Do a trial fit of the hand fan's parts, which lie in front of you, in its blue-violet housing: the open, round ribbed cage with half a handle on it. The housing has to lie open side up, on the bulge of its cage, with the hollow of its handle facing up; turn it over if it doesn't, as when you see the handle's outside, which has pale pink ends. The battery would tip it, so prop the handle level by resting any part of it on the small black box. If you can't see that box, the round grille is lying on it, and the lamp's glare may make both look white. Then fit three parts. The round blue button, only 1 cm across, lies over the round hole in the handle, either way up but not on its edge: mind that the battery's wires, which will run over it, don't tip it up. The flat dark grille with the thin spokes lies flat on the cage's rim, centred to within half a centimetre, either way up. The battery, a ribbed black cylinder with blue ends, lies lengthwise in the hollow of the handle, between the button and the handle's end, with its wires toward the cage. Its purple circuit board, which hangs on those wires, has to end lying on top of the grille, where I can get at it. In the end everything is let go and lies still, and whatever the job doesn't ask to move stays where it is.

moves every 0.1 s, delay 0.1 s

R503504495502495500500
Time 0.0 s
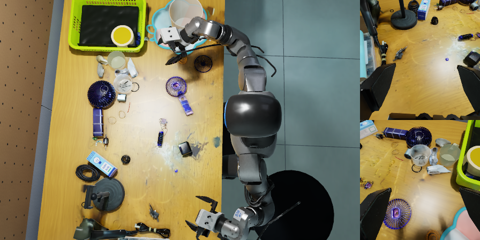C580 R484784363428562470467508594082e552771370 L509784228425556534541498591082e570784227

R505508490503489499500
R509513483506481499500
R510515479508475499500
R513520475510471499492
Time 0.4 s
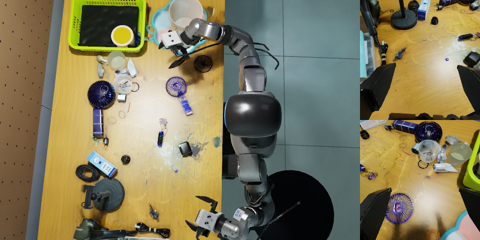C580 R487789359436565460450504587082e555770370 L509784228425556534541498591082e570784227

R514521473510469499492
R515523471510468498492
R516523472510467498500
R516524472511467498495
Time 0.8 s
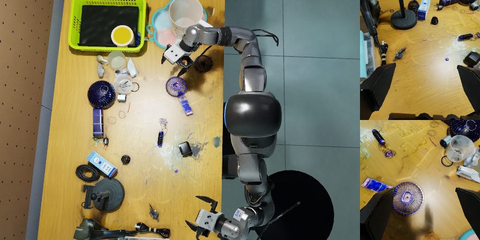C580 R492797349455572447422496562071e556769371 L509784228425556534541498591082e570784227

R516524473511467498500
R517524473511468498494
R518525474510468497500
R518525474510468497494
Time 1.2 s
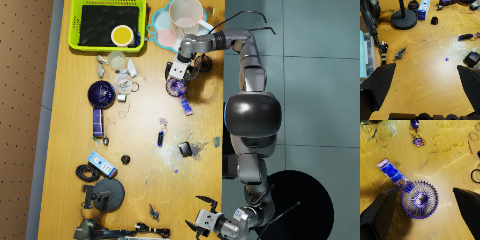C580 R497804340475579444405492531066e552768371 L509784228425556534541498591082e570784227

R518526474511467497500
R519526475510468496495
R518526476510469496500
R516522481509475497500e481500494
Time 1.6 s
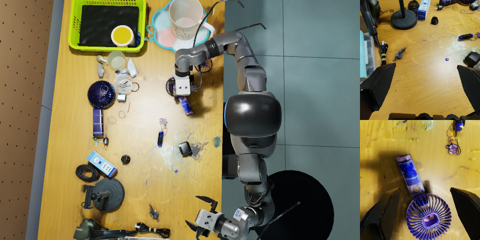C580 R502812331499586449401493491059e546770369 L509784228425556534541498591082e570784227

R514518484507479497500e483498495
R512514488505484497500
R509512488504487498500
R505507494503492499500
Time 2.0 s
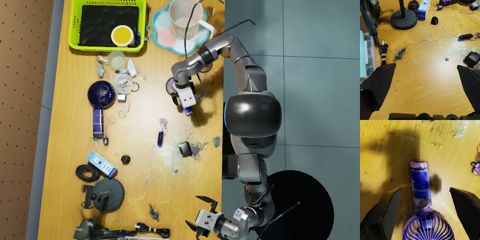C580 R507818325514590459407498464059e540770367 L509784228425556534541498591082e570784227

R502502497501496500500
hold
R500499498
R499499498
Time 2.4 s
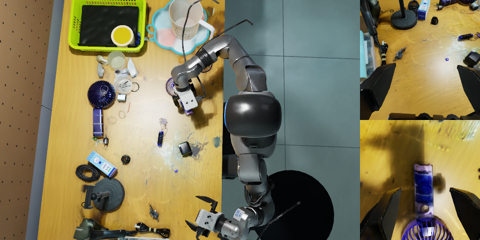C580 R507819325516591460408499461059e539771366 L509784228425556534541498591082e570784227

R499499498
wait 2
R501506496500499500491
R503514493500499500491
R504520493501499500493
R504522495
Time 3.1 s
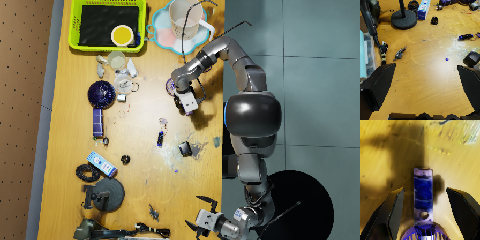C580 R508822322516590460408499460049e539773365 L509784228425556534541498591082e571784227

R503519498 Le508494498
R502515500e497500498 Le509493498
R501509501e497498500 L500498502
R502504500 L498497500
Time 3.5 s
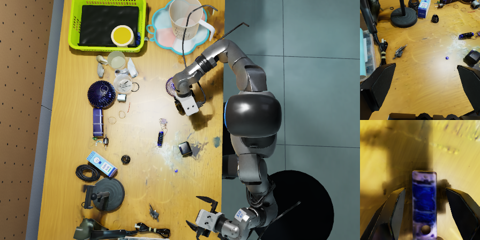C580 R508828322516591462409498459048e538774364 L509784228425557534540497591082e572783227

R502502500500500499468
R501501500500500499468
R500500500500500500481
R501500500500500500487
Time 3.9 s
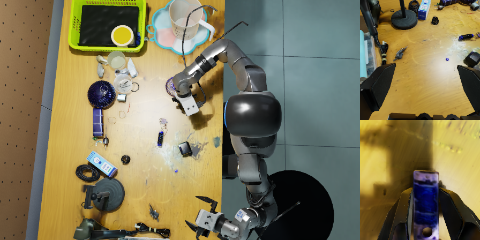C580 R508828322516591462409499459029e538774364 L509784228425556534540498592082e572783227

R501500499499500500487
R501500500499500500487
R501490500
R501479499
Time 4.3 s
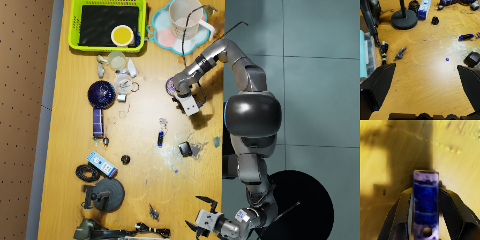C580 R508827322516591461409498459029e538773364 L509784228425556534540498592082e572782226

R498474490495496510490 L499502507504502498500
R495474481490493520490 L497504514508505495500
R494479475486491528490 L493508525516509491495e488495490
R492482473486490531490 L491510533521512488495e482495490
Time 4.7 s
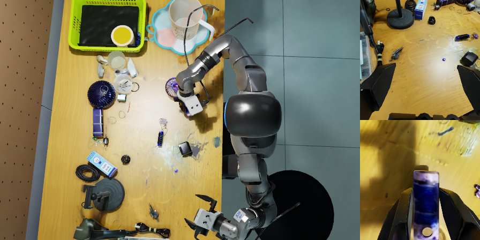C580 R508820317503588453413480456029e542772367 L508785232429557542544490589080e569782225

R491483472485489532490 L490512540526514485493
R491483472486489532490 L490513542527515484495
R493483473486489532490 L491514543527516483493
R494483472486489532490 L492514543527516483495
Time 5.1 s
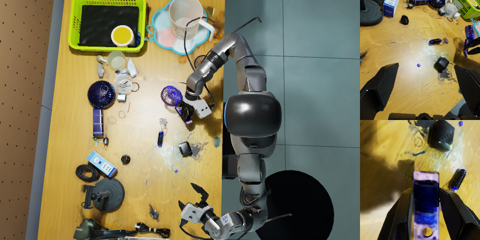C580 R506815308478575438433442454029e547773368 L503788245447550569554457572072e560782223

R495483472485489532490 L492514543527517483494
R496484472486488531490 L492514543527517483500
R497487473486489530490 L492512544527518483493
R498488473487489530490 L491511544527518484495
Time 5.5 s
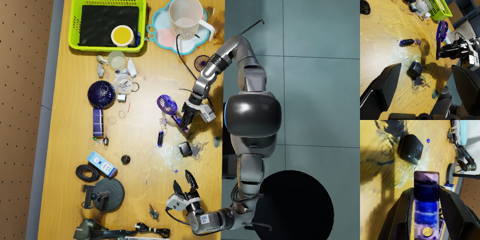C580 R503809298462550422466414461029e550776366 L499793259470532590554428543064e550785225

R499489474487489530490 L491510543526517484494
R500489474487489530490 L492510542525516485500e470502513
R500489475487489529490 L494508535521514488495e473499511
R500489476488490528490 L495505529518512490500
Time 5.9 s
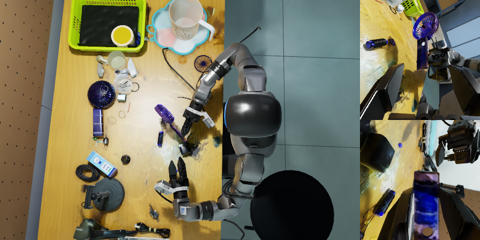C580 R501805290459525412500404473029e550781362 L496796272489510599545412514059e540787229

R501492480490491524490 L496502523514510493500
R502494483492493520490 L497501519512508495500
R502495487494494515490 L499501511506505498500
R502496489494495513490 L499499507503503500500
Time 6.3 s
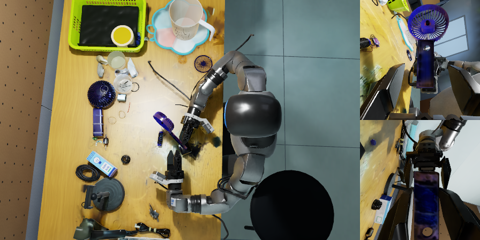C580 R501801283464502407529405487029e547785357 L494798279498494600537407495057e534787233

R501498493496497508490 L500496504501503501500
R502500496498499504490 L499494504501502502500e496495497
R502499498 L499494504501502502500e496495497
R502498497 L499493504502502502500
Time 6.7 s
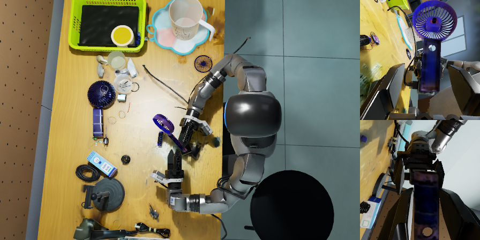C580 R501801281467496406538408491029e546787355 L495799279500493600536407494057e533787233

R503499497 L499496504
R503499497 L500497501
R502499498
R502499499
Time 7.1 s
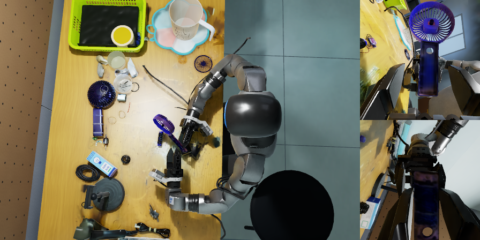C580 R501801280467495406538408491029e546787355 L494798280501492600536407492057e533786233

hold
hold
hold
hold
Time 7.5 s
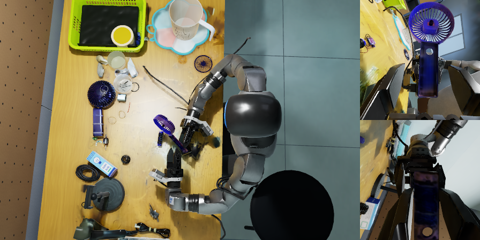C580 R501800280467495406538408492029e546787355 L494798280501492600536407492057e533787233

L499498507500499501493
L500495515500499501493
L500493519500499501493
L501494520
L500496516
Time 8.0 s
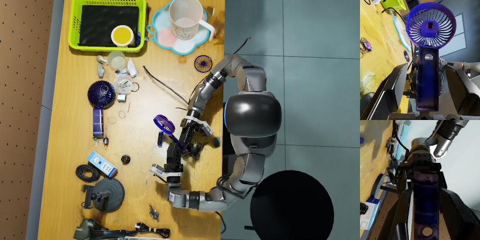C580 R501800280467495406538408492029e546787355 L494796286501493600539408494048e533788235

L501497513
L501499507
L501499503
L501500500501500499468
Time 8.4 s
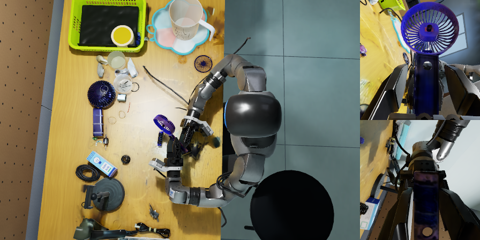C580 R501800280467495406538408492029e546787355 L494795289500494600539408494047e533790237

L501500500501500499468
L501500500501500499481
L501500500501500499486
L501500500501500499486
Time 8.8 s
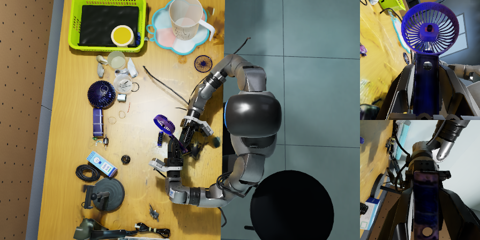C580 R502800280467495406538408492029e546787355 L494795289500494600538408494030e533790237

L500500500501500500486
hold
hold
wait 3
R499500500500500500518
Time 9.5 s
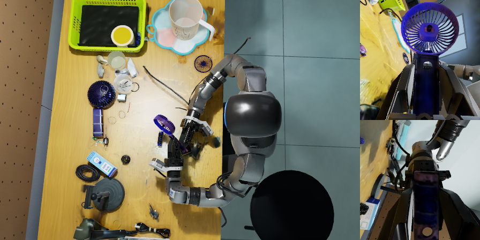C580 R502800280467495406538408492029e546787355 L494795289500493600538408493030e533790237

R499500500500500500518
R500500500501500499513
hold
hold
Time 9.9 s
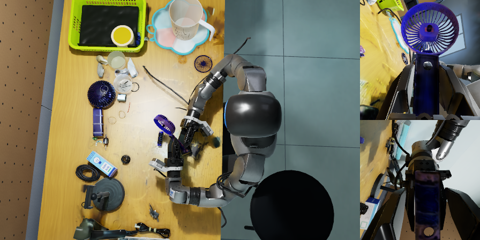C580 R502800280467495406538408491046e546787355 L494795289500492600538408492030e533790237

hold
hold
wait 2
R503500510
R507501521
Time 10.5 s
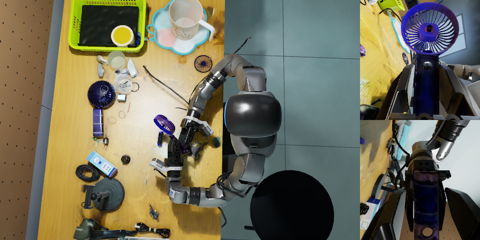C580 R502800281467496406537408491046e547786355 L494795289500493600538408493030e533790237

R511501533494505495500
R513500537489510491500
R510499537484516486505
R507498534481519484505
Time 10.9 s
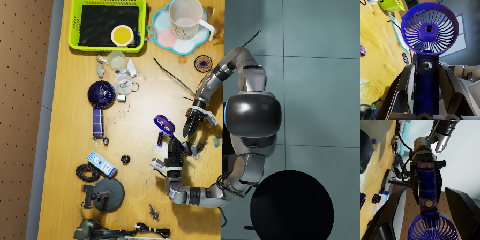C580 R506802292459493409528404495047e554783360 L494795289500493600538408493030e533790237

R506499533480521482505 L502502501498502504490
R507501533480522481500 L504504502496505508490
R507502533480522481505 L508507503493509515490
R508503533480522481500 L510509503491512519490
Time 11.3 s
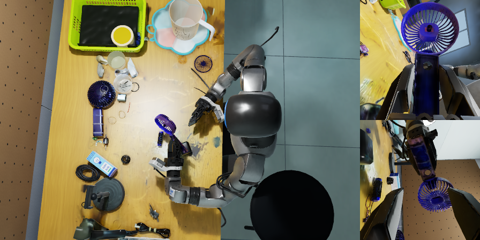C580 R509803305432485428504401516054e567781361 L495797290505498600546411495030e532789236

R508504533480522481500 L512511504489514523490
R509505533480521480500 L512512504488515525490
R510506533481521480505 L512513504488516526490
R511507533480521480505 L512514504488516526490
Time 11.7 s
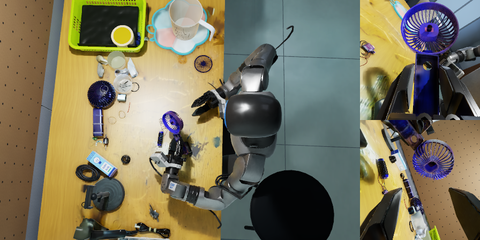C580 R512804318413489453489409540058e577777361 L499801291521516597569427497030e531787235

R512508532480521480506 L512514504488516526490
R512509532480521480500 L512513504488516526490
R513510532480521479505 L511513504487517526490
R513510532479521479500 L510513504487516526490e495490494
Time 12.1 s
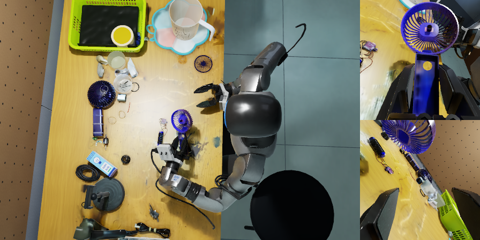C580 R515807330402503479484425564065e583772361 L504806292531537587586451490030e529785233

R513511532479521479500 L510514503487516527490e496491493
R513511531479521479500 L511513503488516526490
R514512531480521479505 L510513505489516525490
R515513531480521479505 L508512504489514525490
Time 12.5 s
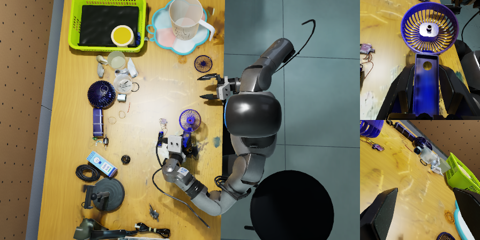C580 R519810341403525501487447584069e587766362 L508810293532559574595476478030e528782232

R515514532480522479506 L506510503491512521490
R515515532479522478500 L505508501492510518490
R515515532479522478505 L502506501494507514490
R516516531480522478500 L502505501495506512490
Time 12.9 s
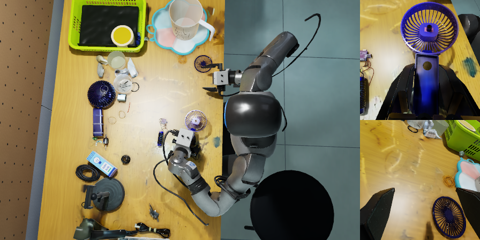C580 R523814353415550515500471596076e586758365 L511813294527573563594494466030e527781231

R516516531480522479500 L500503501497503507490
R516516531480522479500 L498502500498500504490
R515514529483520481505 L497500499
R514512525485518483505 L497500499
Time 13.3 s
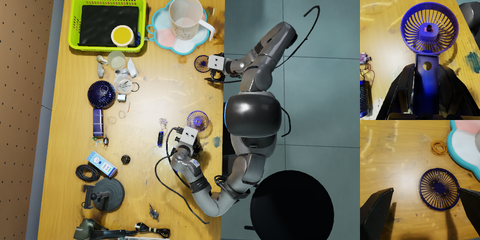C580 R527819363434573520520492598079e582751369 L511814295525576560593499463030e527781231

R511509519490513488500 L497500499
R510507516494510491500 L497500500
R508505511498505495500 L497500500
R507504508500502496500 L498499500
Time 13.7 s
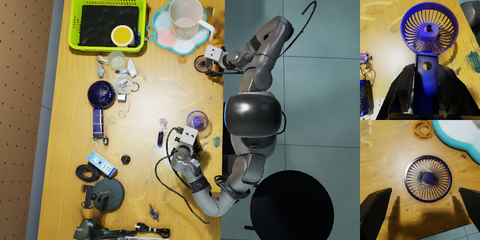C580 R528820367444581518531500595081e579747371 L511814294524576560593499463030e527781231

R506503506
R506503505
R506503504
R506503504
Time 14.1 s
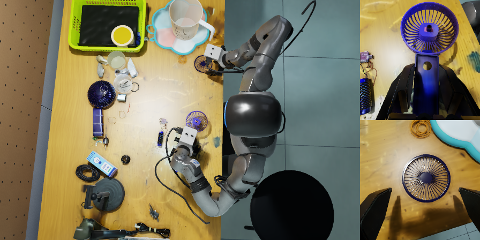C580 R528821368445581518532500595081e578746371 L511814294524576560593500464030e527781231

R505502503
R504501502
R502501501
hold
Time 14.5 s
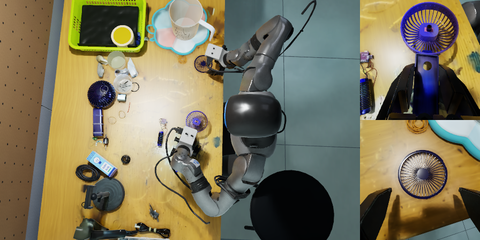C580 R530821369446582519532499595081e578746371 L511814294524576560593500464030e527781231

hold
hold
hold
R498506500 L499508499
R496513500 L498516498499500500490
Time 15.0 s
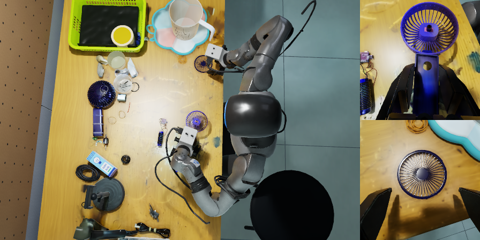C580 R529822369446582519532499595081e578748371 L511814294524576561593500464030e527781231

R495518501 L497520498
R498520501 L499518498
R497514503 L500511498
R495508504 L501506499
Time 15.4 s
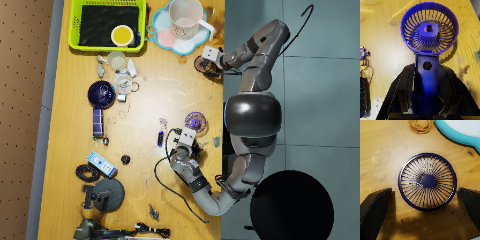C580 R526827369445582518532500595081e578753371 L510820294523577560593500464030e528782232

R493503504 L501503499
R492502504 L501502499
R495501503 L501502499
R498500502 L502502499
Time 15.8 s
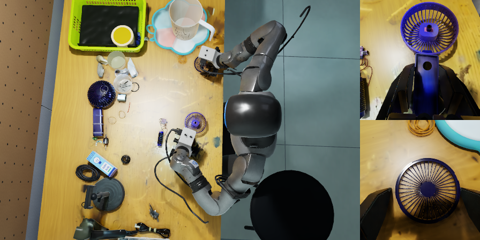C580 R523828370446582519531499595081e576755371 L510820294523577560593500464030e528783232

R500500501500501500487 L501502499
R500500501500501500487
R500500501500501500493
R500500501500500500494
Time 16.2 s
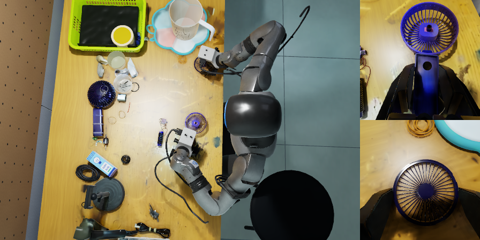C580 R523828370446582519532499595075e576756371 L510820294524577560593499464030e528783232

R500500501500500500494
R500500501500500500494
R500500500500500500504
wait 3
L500501500
L500502500
L500502500500500500515
L500502500500500500515
L501501500500500500511
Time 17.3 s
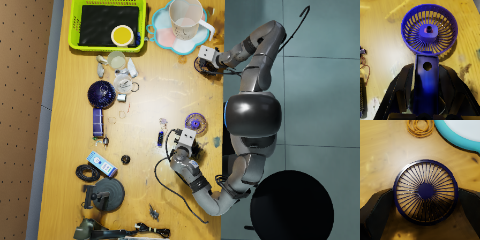C580 R523828370446582519532500595075e576756371 L510821294523577560593499464043e528783232

hold
hold
hold
R500489499 L500490498
R500479498500499500500 L498480496500499500500
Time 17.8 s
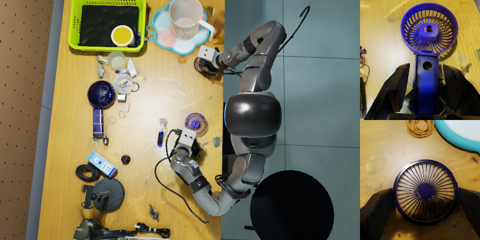C580 R524828371447582520532498595075e576754371 L510821293523577559593500464044e529782230

R495476484499487501500 L489480473498490500495
R488479472498477504500 L482486453498482500495
R488485464498470504500 L477496439497478501492
R490488462498467503500 L474500441499478503495
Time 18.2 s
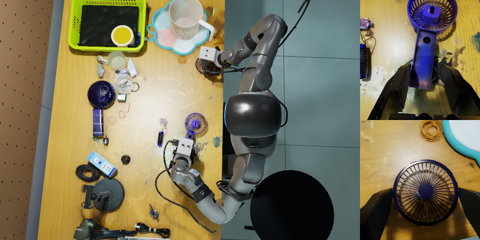C580 R524821364445583508511498599075e573746373 L506818278514580558598497481038e534777224

R491489461499466502500 L473506448499480503494
R493491460499466501500 L476509455499482503500
R495491460498466501500 L481507468499487502500
R497492461498466501500 L487505475499491502500e506503500
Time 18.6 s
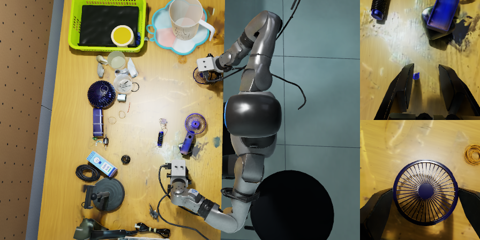C580 R521818352446583485471498596075e567743373 L499822262500582557600498502032e540774220

R498492461499466500500e487499501 L491502487500495501500e504504501
R498492461499467500500 L495500492
R501494461499467499500 L496498496
R503495462499466498500 L497498497
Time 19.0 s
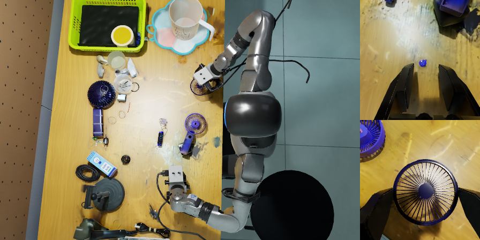C580 R519815339454581464435497576075e562744374 L497823259498582557600499506032e541775220

R506497464500467497500 L497498498
R509498466500468496500 L497498498
R509499472501474496500 L498498498
R508500478501478496500 L499499498
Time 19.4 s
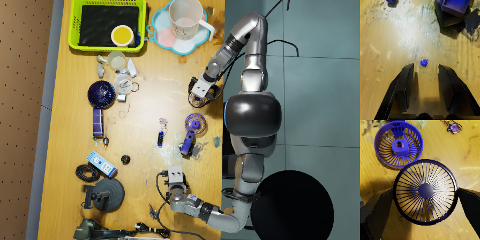C580 R518812326471581449412497547075e559750375 L497822259497582557600499506032e541774220

R508500483501483497500
R506499486500486498500
R505499491500491499500
R503499495500495499500
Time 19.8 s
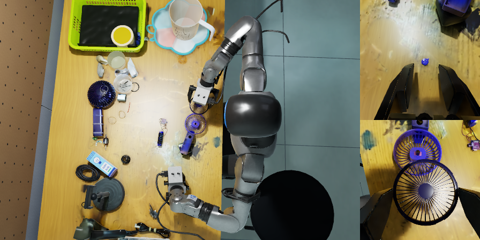C580 R519812322481582446405499532075e556754375 L497822259497582557600500506032e541774219

R502499497
R500498496
R500498496
R500498496
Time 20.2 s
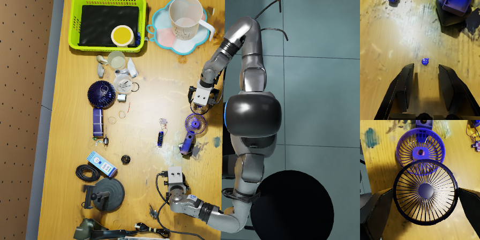C580 R519813322483583447405500530075e555755375 L497822259497582557600500506032e541774219

R500498497
R500498498
hold
hold
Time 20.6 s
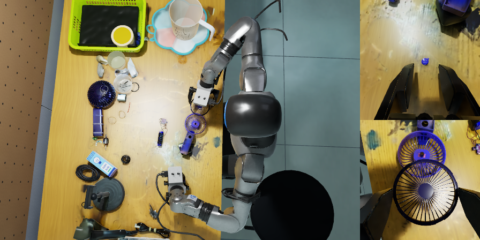C580 R520812321483582446404500529075e554756374 L497822259497582557600500506032e541775220

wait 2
R497503491 L499506503500500500494
R494507481 L499511506500500500494
R494514471 L499515506500500500495
R496519468502501498500 L499515504
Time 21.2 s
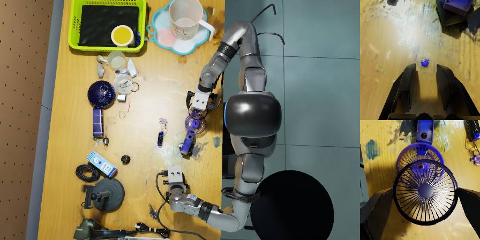C580 R517813314482580443404499529075e550763372 L497825260497582557600499507026e541776220

R498521475503501498500 L499514502
R499521485504501498500 L499512501
R500519496504501498500 L499507502
R500515499 L500505501
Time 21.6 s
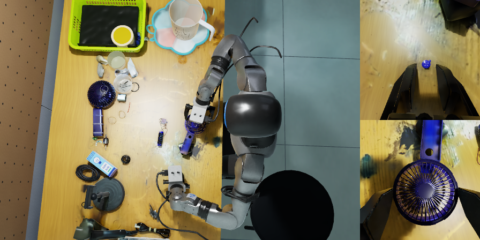C580 R516819305484581444404500529075e544773367 L496828260496582558600500506025e540778222

R500510502 L502505501499500499475
R500504500 L502505501499500499475
L504504501500500498489
L504504501500500498491
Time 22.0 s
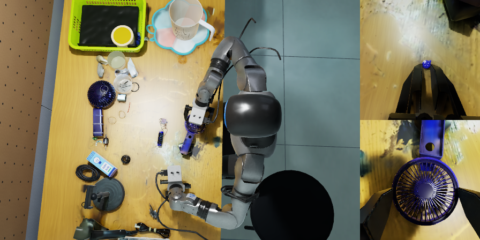C580 R516821306483582446404500529075e544774366 L495828260495582557600502507010e540778222

L505505501500500498491
L504504501500500498491
L504504501
L504504501
L504504501
L504504501
L504504501
L504504501
L504504501
L504504501
R500500499500500500514 L504504501
R500500499500500500508 L504504501
R500500500500500500506 L504504501
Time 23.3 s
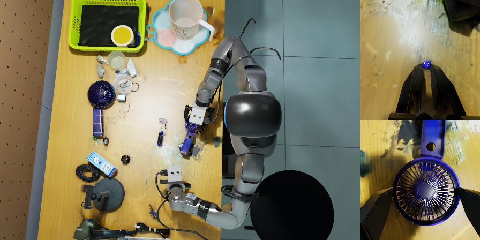C580 R516821306484582445404500529081e544774366 L495828260495582557600502506010e540778222

L504504501
L504504501
L504504501
R499491503499500501500 L504494502
R499481505 L505483502
R497474522492494502500 L512471521500508498491
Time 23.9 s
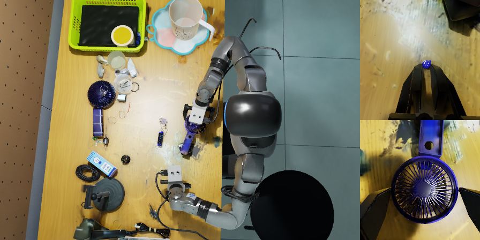C580 R515819307482582446405499530081e546770368 L497827259497583556600499507010e539777222

R495473539486489502500 L513460541502515501491
R490475543484487505500 L519464557502522501491
R486473533482487508500 L526473561501524500491
R487478524487491507500 L526484555500522500491
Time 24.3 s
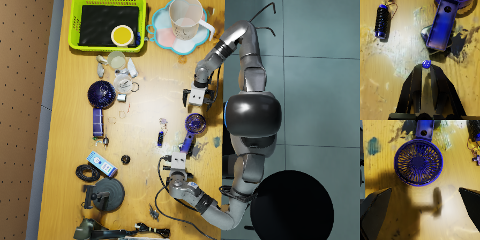C580 R515812321490573432402503518081e553759374 L502815277509581558599500484010e534776223

R490484520491494505500 L524493546498519500491
R493490510495497503500 L517498531498514500491
R496495506 L511500522499510500491
R497497502 L506500510499505500491
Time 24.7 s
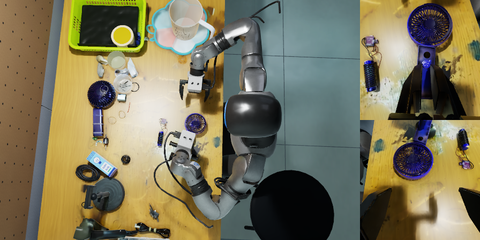C580 R513809326491567427401500512081e555756374 L508813289519582554595500467010e527779229

R498498502 L502499506500503501491
R497498502 L499498502
R497498502 L498497502
R498499501 L498497502
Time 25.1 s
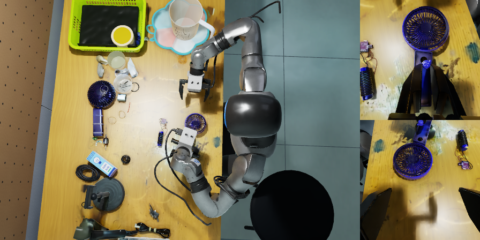C580 R513809326491567426401500512081e555756374 L510813291522582553594498465010e526779231

L498497503
L499497502
L499498501
hold
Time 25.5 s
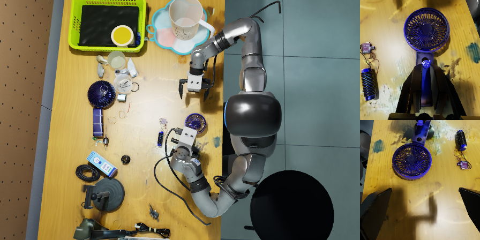C580 R513808327491567426401500513081e555756374 L509813291521582553593499464010e526779231

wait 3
L500506502
L501512505
L501516505
L501517503
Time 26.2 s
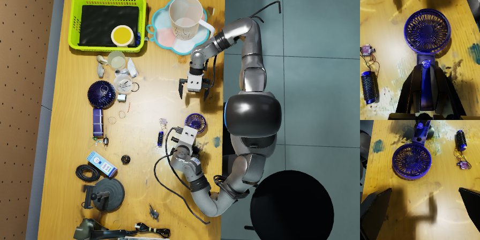C580 R513808327490567426401500513081e555756374 L509815293521582554593500463010e526780232

L501514501
L501512500
L501508500
L501505500
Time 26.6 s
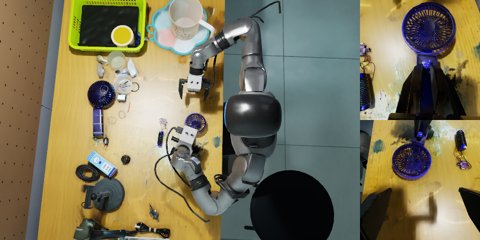C580 R513808327490567426401500513081e555756374 L509818293521582553593500463010e526781232

L502503500
L502503500
L502502500
hold
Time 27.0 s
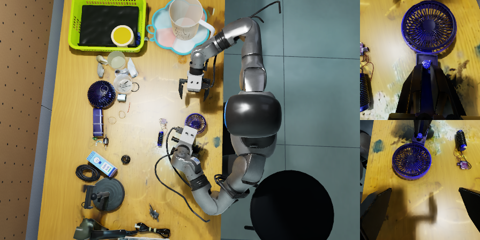C580 R513808327490567426401500513081e555756374 L509819293521582553593500463010e527782232

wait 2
L501502499
L501503499
L501502499
hold
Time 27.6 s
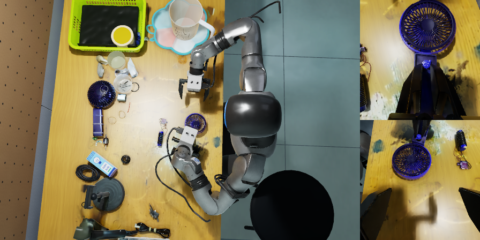C580 R513808327490567426401500513081e555756374 L510820293521582554593500464010e527782232

L500500499500499500514
hold
hold
L500502498499499500494
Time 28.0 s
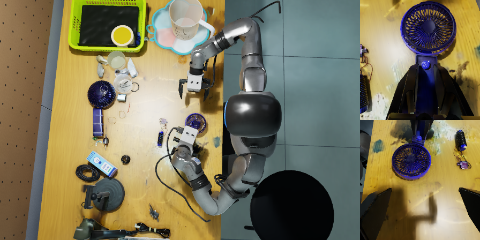C580 R513808327490567426401500513081e555756374 L510819293520581554593501464021e527782232

L500502498499499499492
L501502498499500499495
L502501498
L501501498
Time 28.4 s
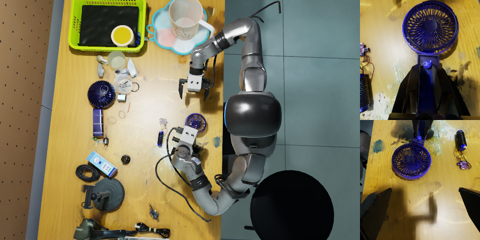C580 R513808327490567426401500513081e555756374 L509819293519581555593502464015e527782232

L501501499
L496489500500499502500
L491478501500498504500
L464478502500492514513
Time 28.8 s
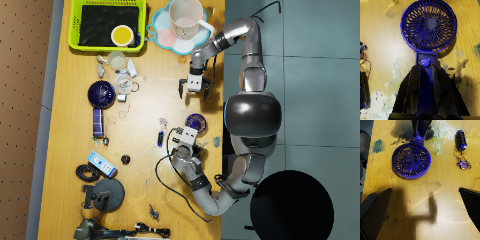C580 R513808327490567426401500513081e555756374 L509818291519583552594500466014e526781233

L440482505500487523513
L432496504500485525516
L434504502500485524509
L452507502500490518508
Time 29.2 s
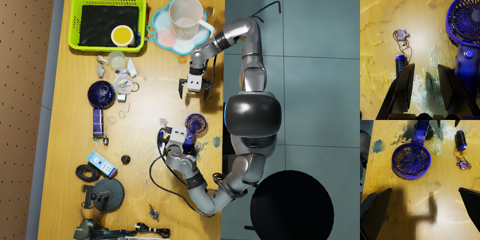C580 R513808327490567426401500513081e555756374 L490817292490585552596522482034e523780235

L465505503500494514500
L480499503500498509500
L489496504501500506500
L494493505501501504500
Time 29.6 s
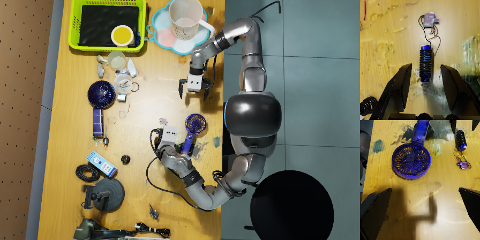C580 R513808327490567426401500513081e555756374 L482820292480585549594530487038e522781237

L495493505502501504500
L495493505502501503500
L495492505502501503500
L496493504501501503500
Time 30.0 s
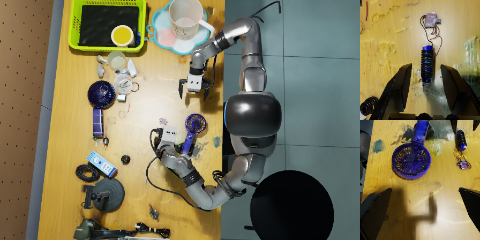C580 R513808327490567426401500513081e555756374 L482819292478584550594532487038e522781237

L497495503
L499497502
L499498502
hold
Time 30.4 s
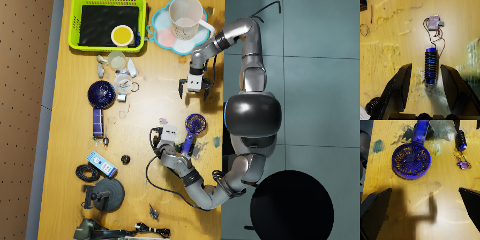C580 R513808327490567426401500513081e555756374 L481818293477583550593534486038e522781237

hold
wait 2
L499508498500498500494
L498516496500495500494
L499521496500496499495
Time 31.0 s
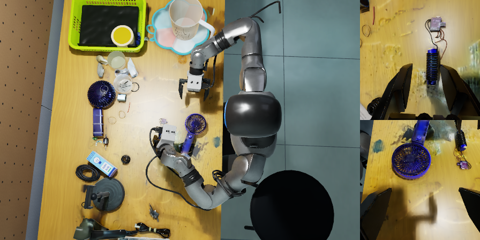C580 R513808327490567426401500513081e555756374 L480819293476583550593535488034e522782238

L500520497
L502518499
L503517499
L503512499
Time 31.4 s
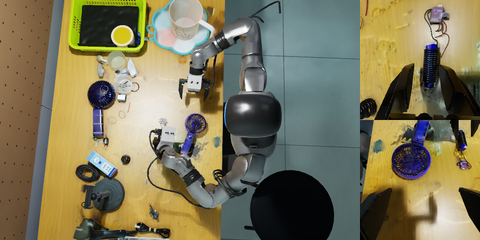C580 R513808327490567426401500513081e555756374 L480825292474583550593535491032e524784238

L503508499
L504505500500500499479
L504504500500500499479
L503504500499500499488
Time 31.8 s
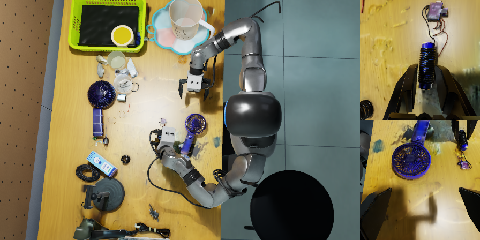C580 R513808327490567426401500513081e555756374 L479826292474583550593535491020e524784239

L504504500499501498491
L504504499499501498491
L504503499499500498491
L503491499
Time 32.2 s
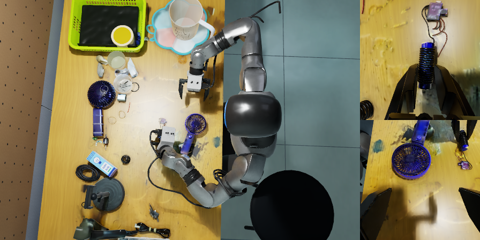C580 R513808327490567426401500513081e555756374 L479826292474583550593535491020e524784238

L503480499
L501461500
L497446503
L497439502
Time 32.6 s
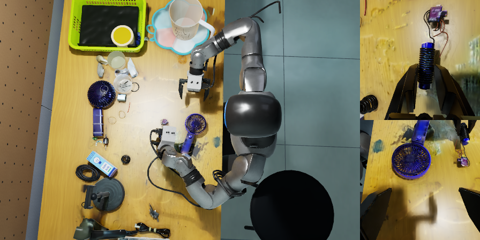C580 R513808327490567426401500513081e555756374 L481817292476584548594533490020e521780238

L500440502
L517453509500504495490
L534467517498507490490
L548482523495510485490
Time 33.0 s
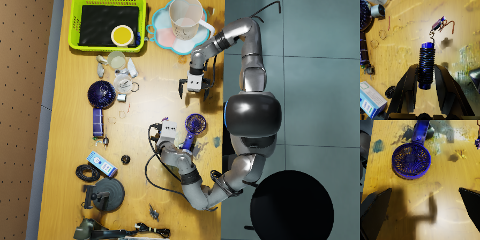C580 R513808327490567426401500513081e555756374 L485800295482586548595529485020e515773239

L554492525494511483490
L551497523493510483490
L547498520493509485490
L534498514495506489490
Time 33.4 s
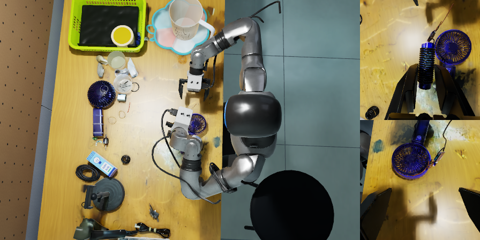C580 R513808327490567426401500513081e555756374 L504797304506590542595508469020e510769248

L523498509496504492490
L510498504498502496490
L503498502
L498498500
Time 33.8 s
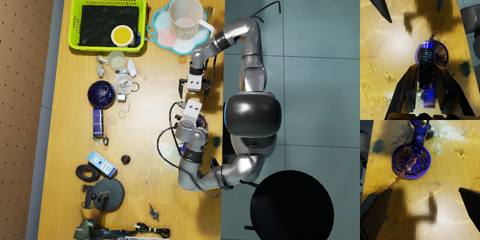C580 R513808327490567426401500513081e555756374 L511797306515591538594500465020e508768253

L497498501
L497498501
L497498501
L498497501
L498498501
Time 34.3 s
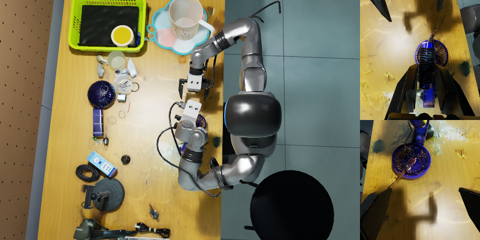C580 R513808327490567426401500513081e555756374 L510797306515591538594499465020e508768253

L498498501
hold
hold
hold
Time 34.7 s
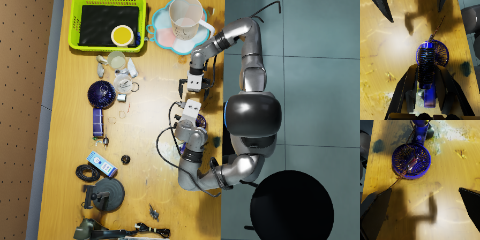C580 R513808327490567426401500513081e555756374 L510797306514591539594500465020e508768252

hold
L503505492
L505510483
L509514475
L510515474
L510515473
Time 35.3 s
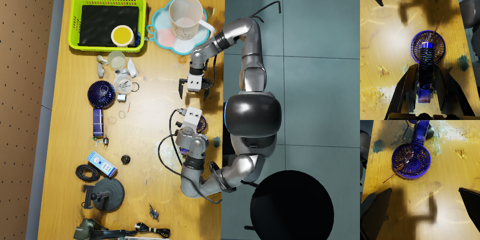C580 R513808327490567426401500513081e555756374 L512801299515591538594498467020e511771246

L510515473501501503490
L503516477501502503490
L496517480501502503490e521501473
L486518486501502502490e516498480
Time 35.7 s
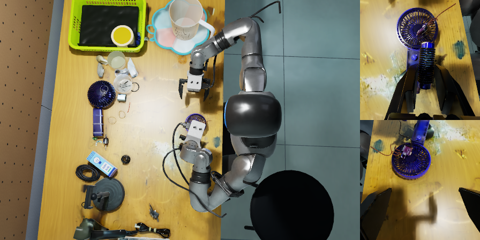C580 R513808327490567426401500513081e555756374 L513808288513592538594501467020e519774234

L483519490
L485517494
L487515493
L494510496
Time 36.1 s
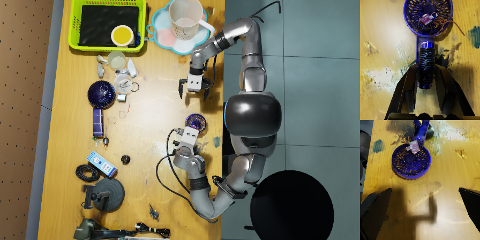C580 R513808327490567426401500513081e555756374 L507812286513591539594501466020e522774230

L499506498
L502504499
L503503499
L503503499
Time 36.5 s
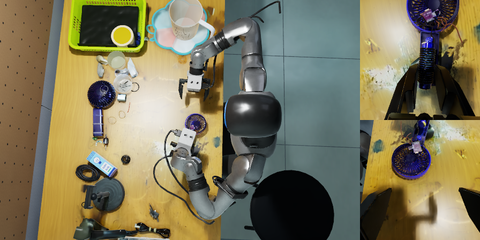C580 R513808327490567426401500513081e555756374 L506814285513591539594501466020e522774230

L502502499
hold
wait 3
L501504499
L501508498
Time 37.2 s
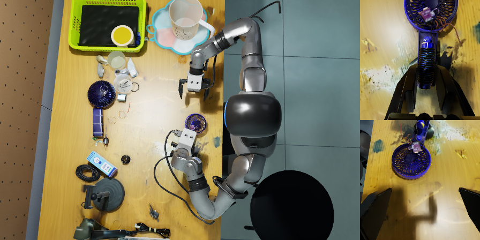C580 R513808327490567426401500513081e555756374 L507815285514591539594500466020e523774230

L500510498
L498509498
L498505499
L499502500
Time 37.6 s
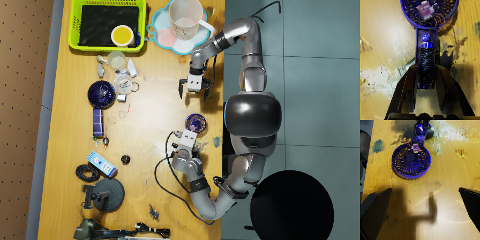C580 R513808327490567426401500513081e555756374 L507818284514591539594500465020e524775229

hold
hold
hold
L499501500500500500514
L500500500500500500509
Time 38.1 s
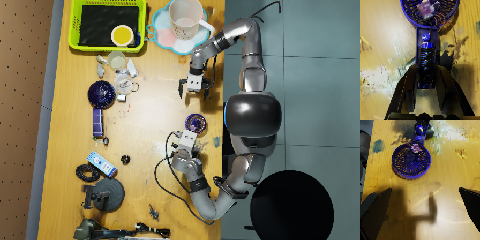C580 R513808327490567426401500513081e555756374 L507818284514591539594500465023e524775229

L500500500500500500505
hold
hold
hold
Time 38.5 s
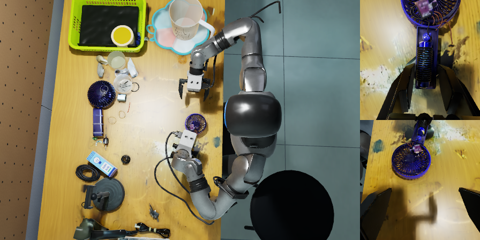C580 R513808327490567426401500513081e555756374 L507818284514591539594500466030e524775229

L500488500
L501476500
L505460495501500500521
L510452489501499499521
L510459489501500499522
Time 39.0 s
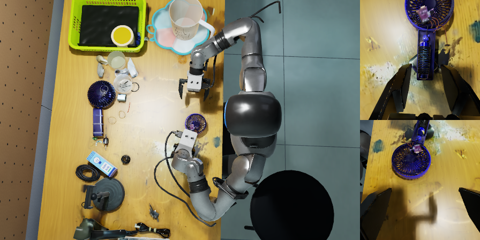C580 R513808327490567426401500513081e555756374 L507807282512592538594502466049e523771228

L509470493501500499511
L505484497500500499506
L502492498e499491497
L500497499
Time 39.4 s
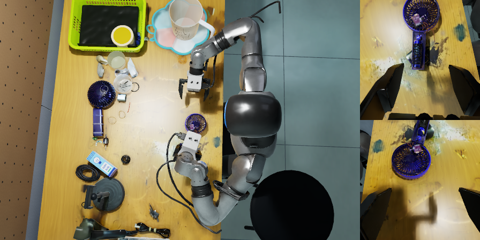C580 R513808327490567426401500513081e555756374 L509799280513591538594502466060e523766226

hold
hold
hold
hold
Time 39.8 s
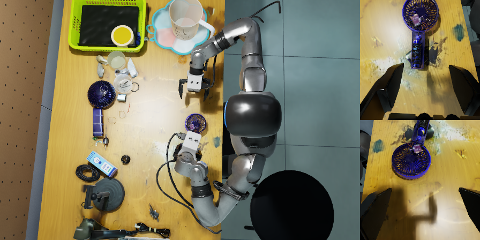C580 R513808327490567426401500513081e555756374 L510799280513591538594501466060e523765226

hold
hold
hold
hold
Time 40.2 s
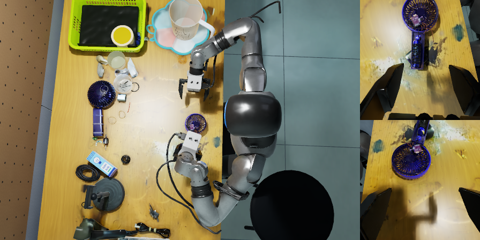C580 R513808327490567426401500513081e555756374 L510799280513591538594501465060e523765226

hold
hold
hold
hold
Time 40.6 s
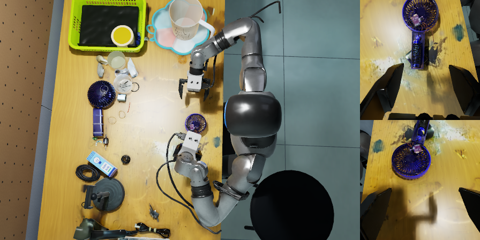C580 R513808327490567426401500513081e555756374 L510799280513591538594501466060e523765226

hold
hold
hold
hold
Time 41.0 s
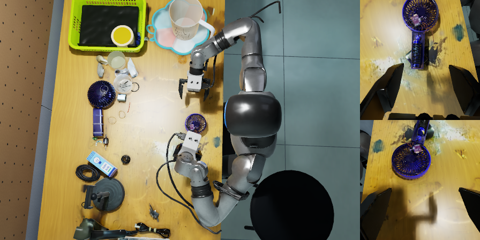C580 R513808327490567426401500513081e555756374 L510799280513591538594501466060e523765226

done
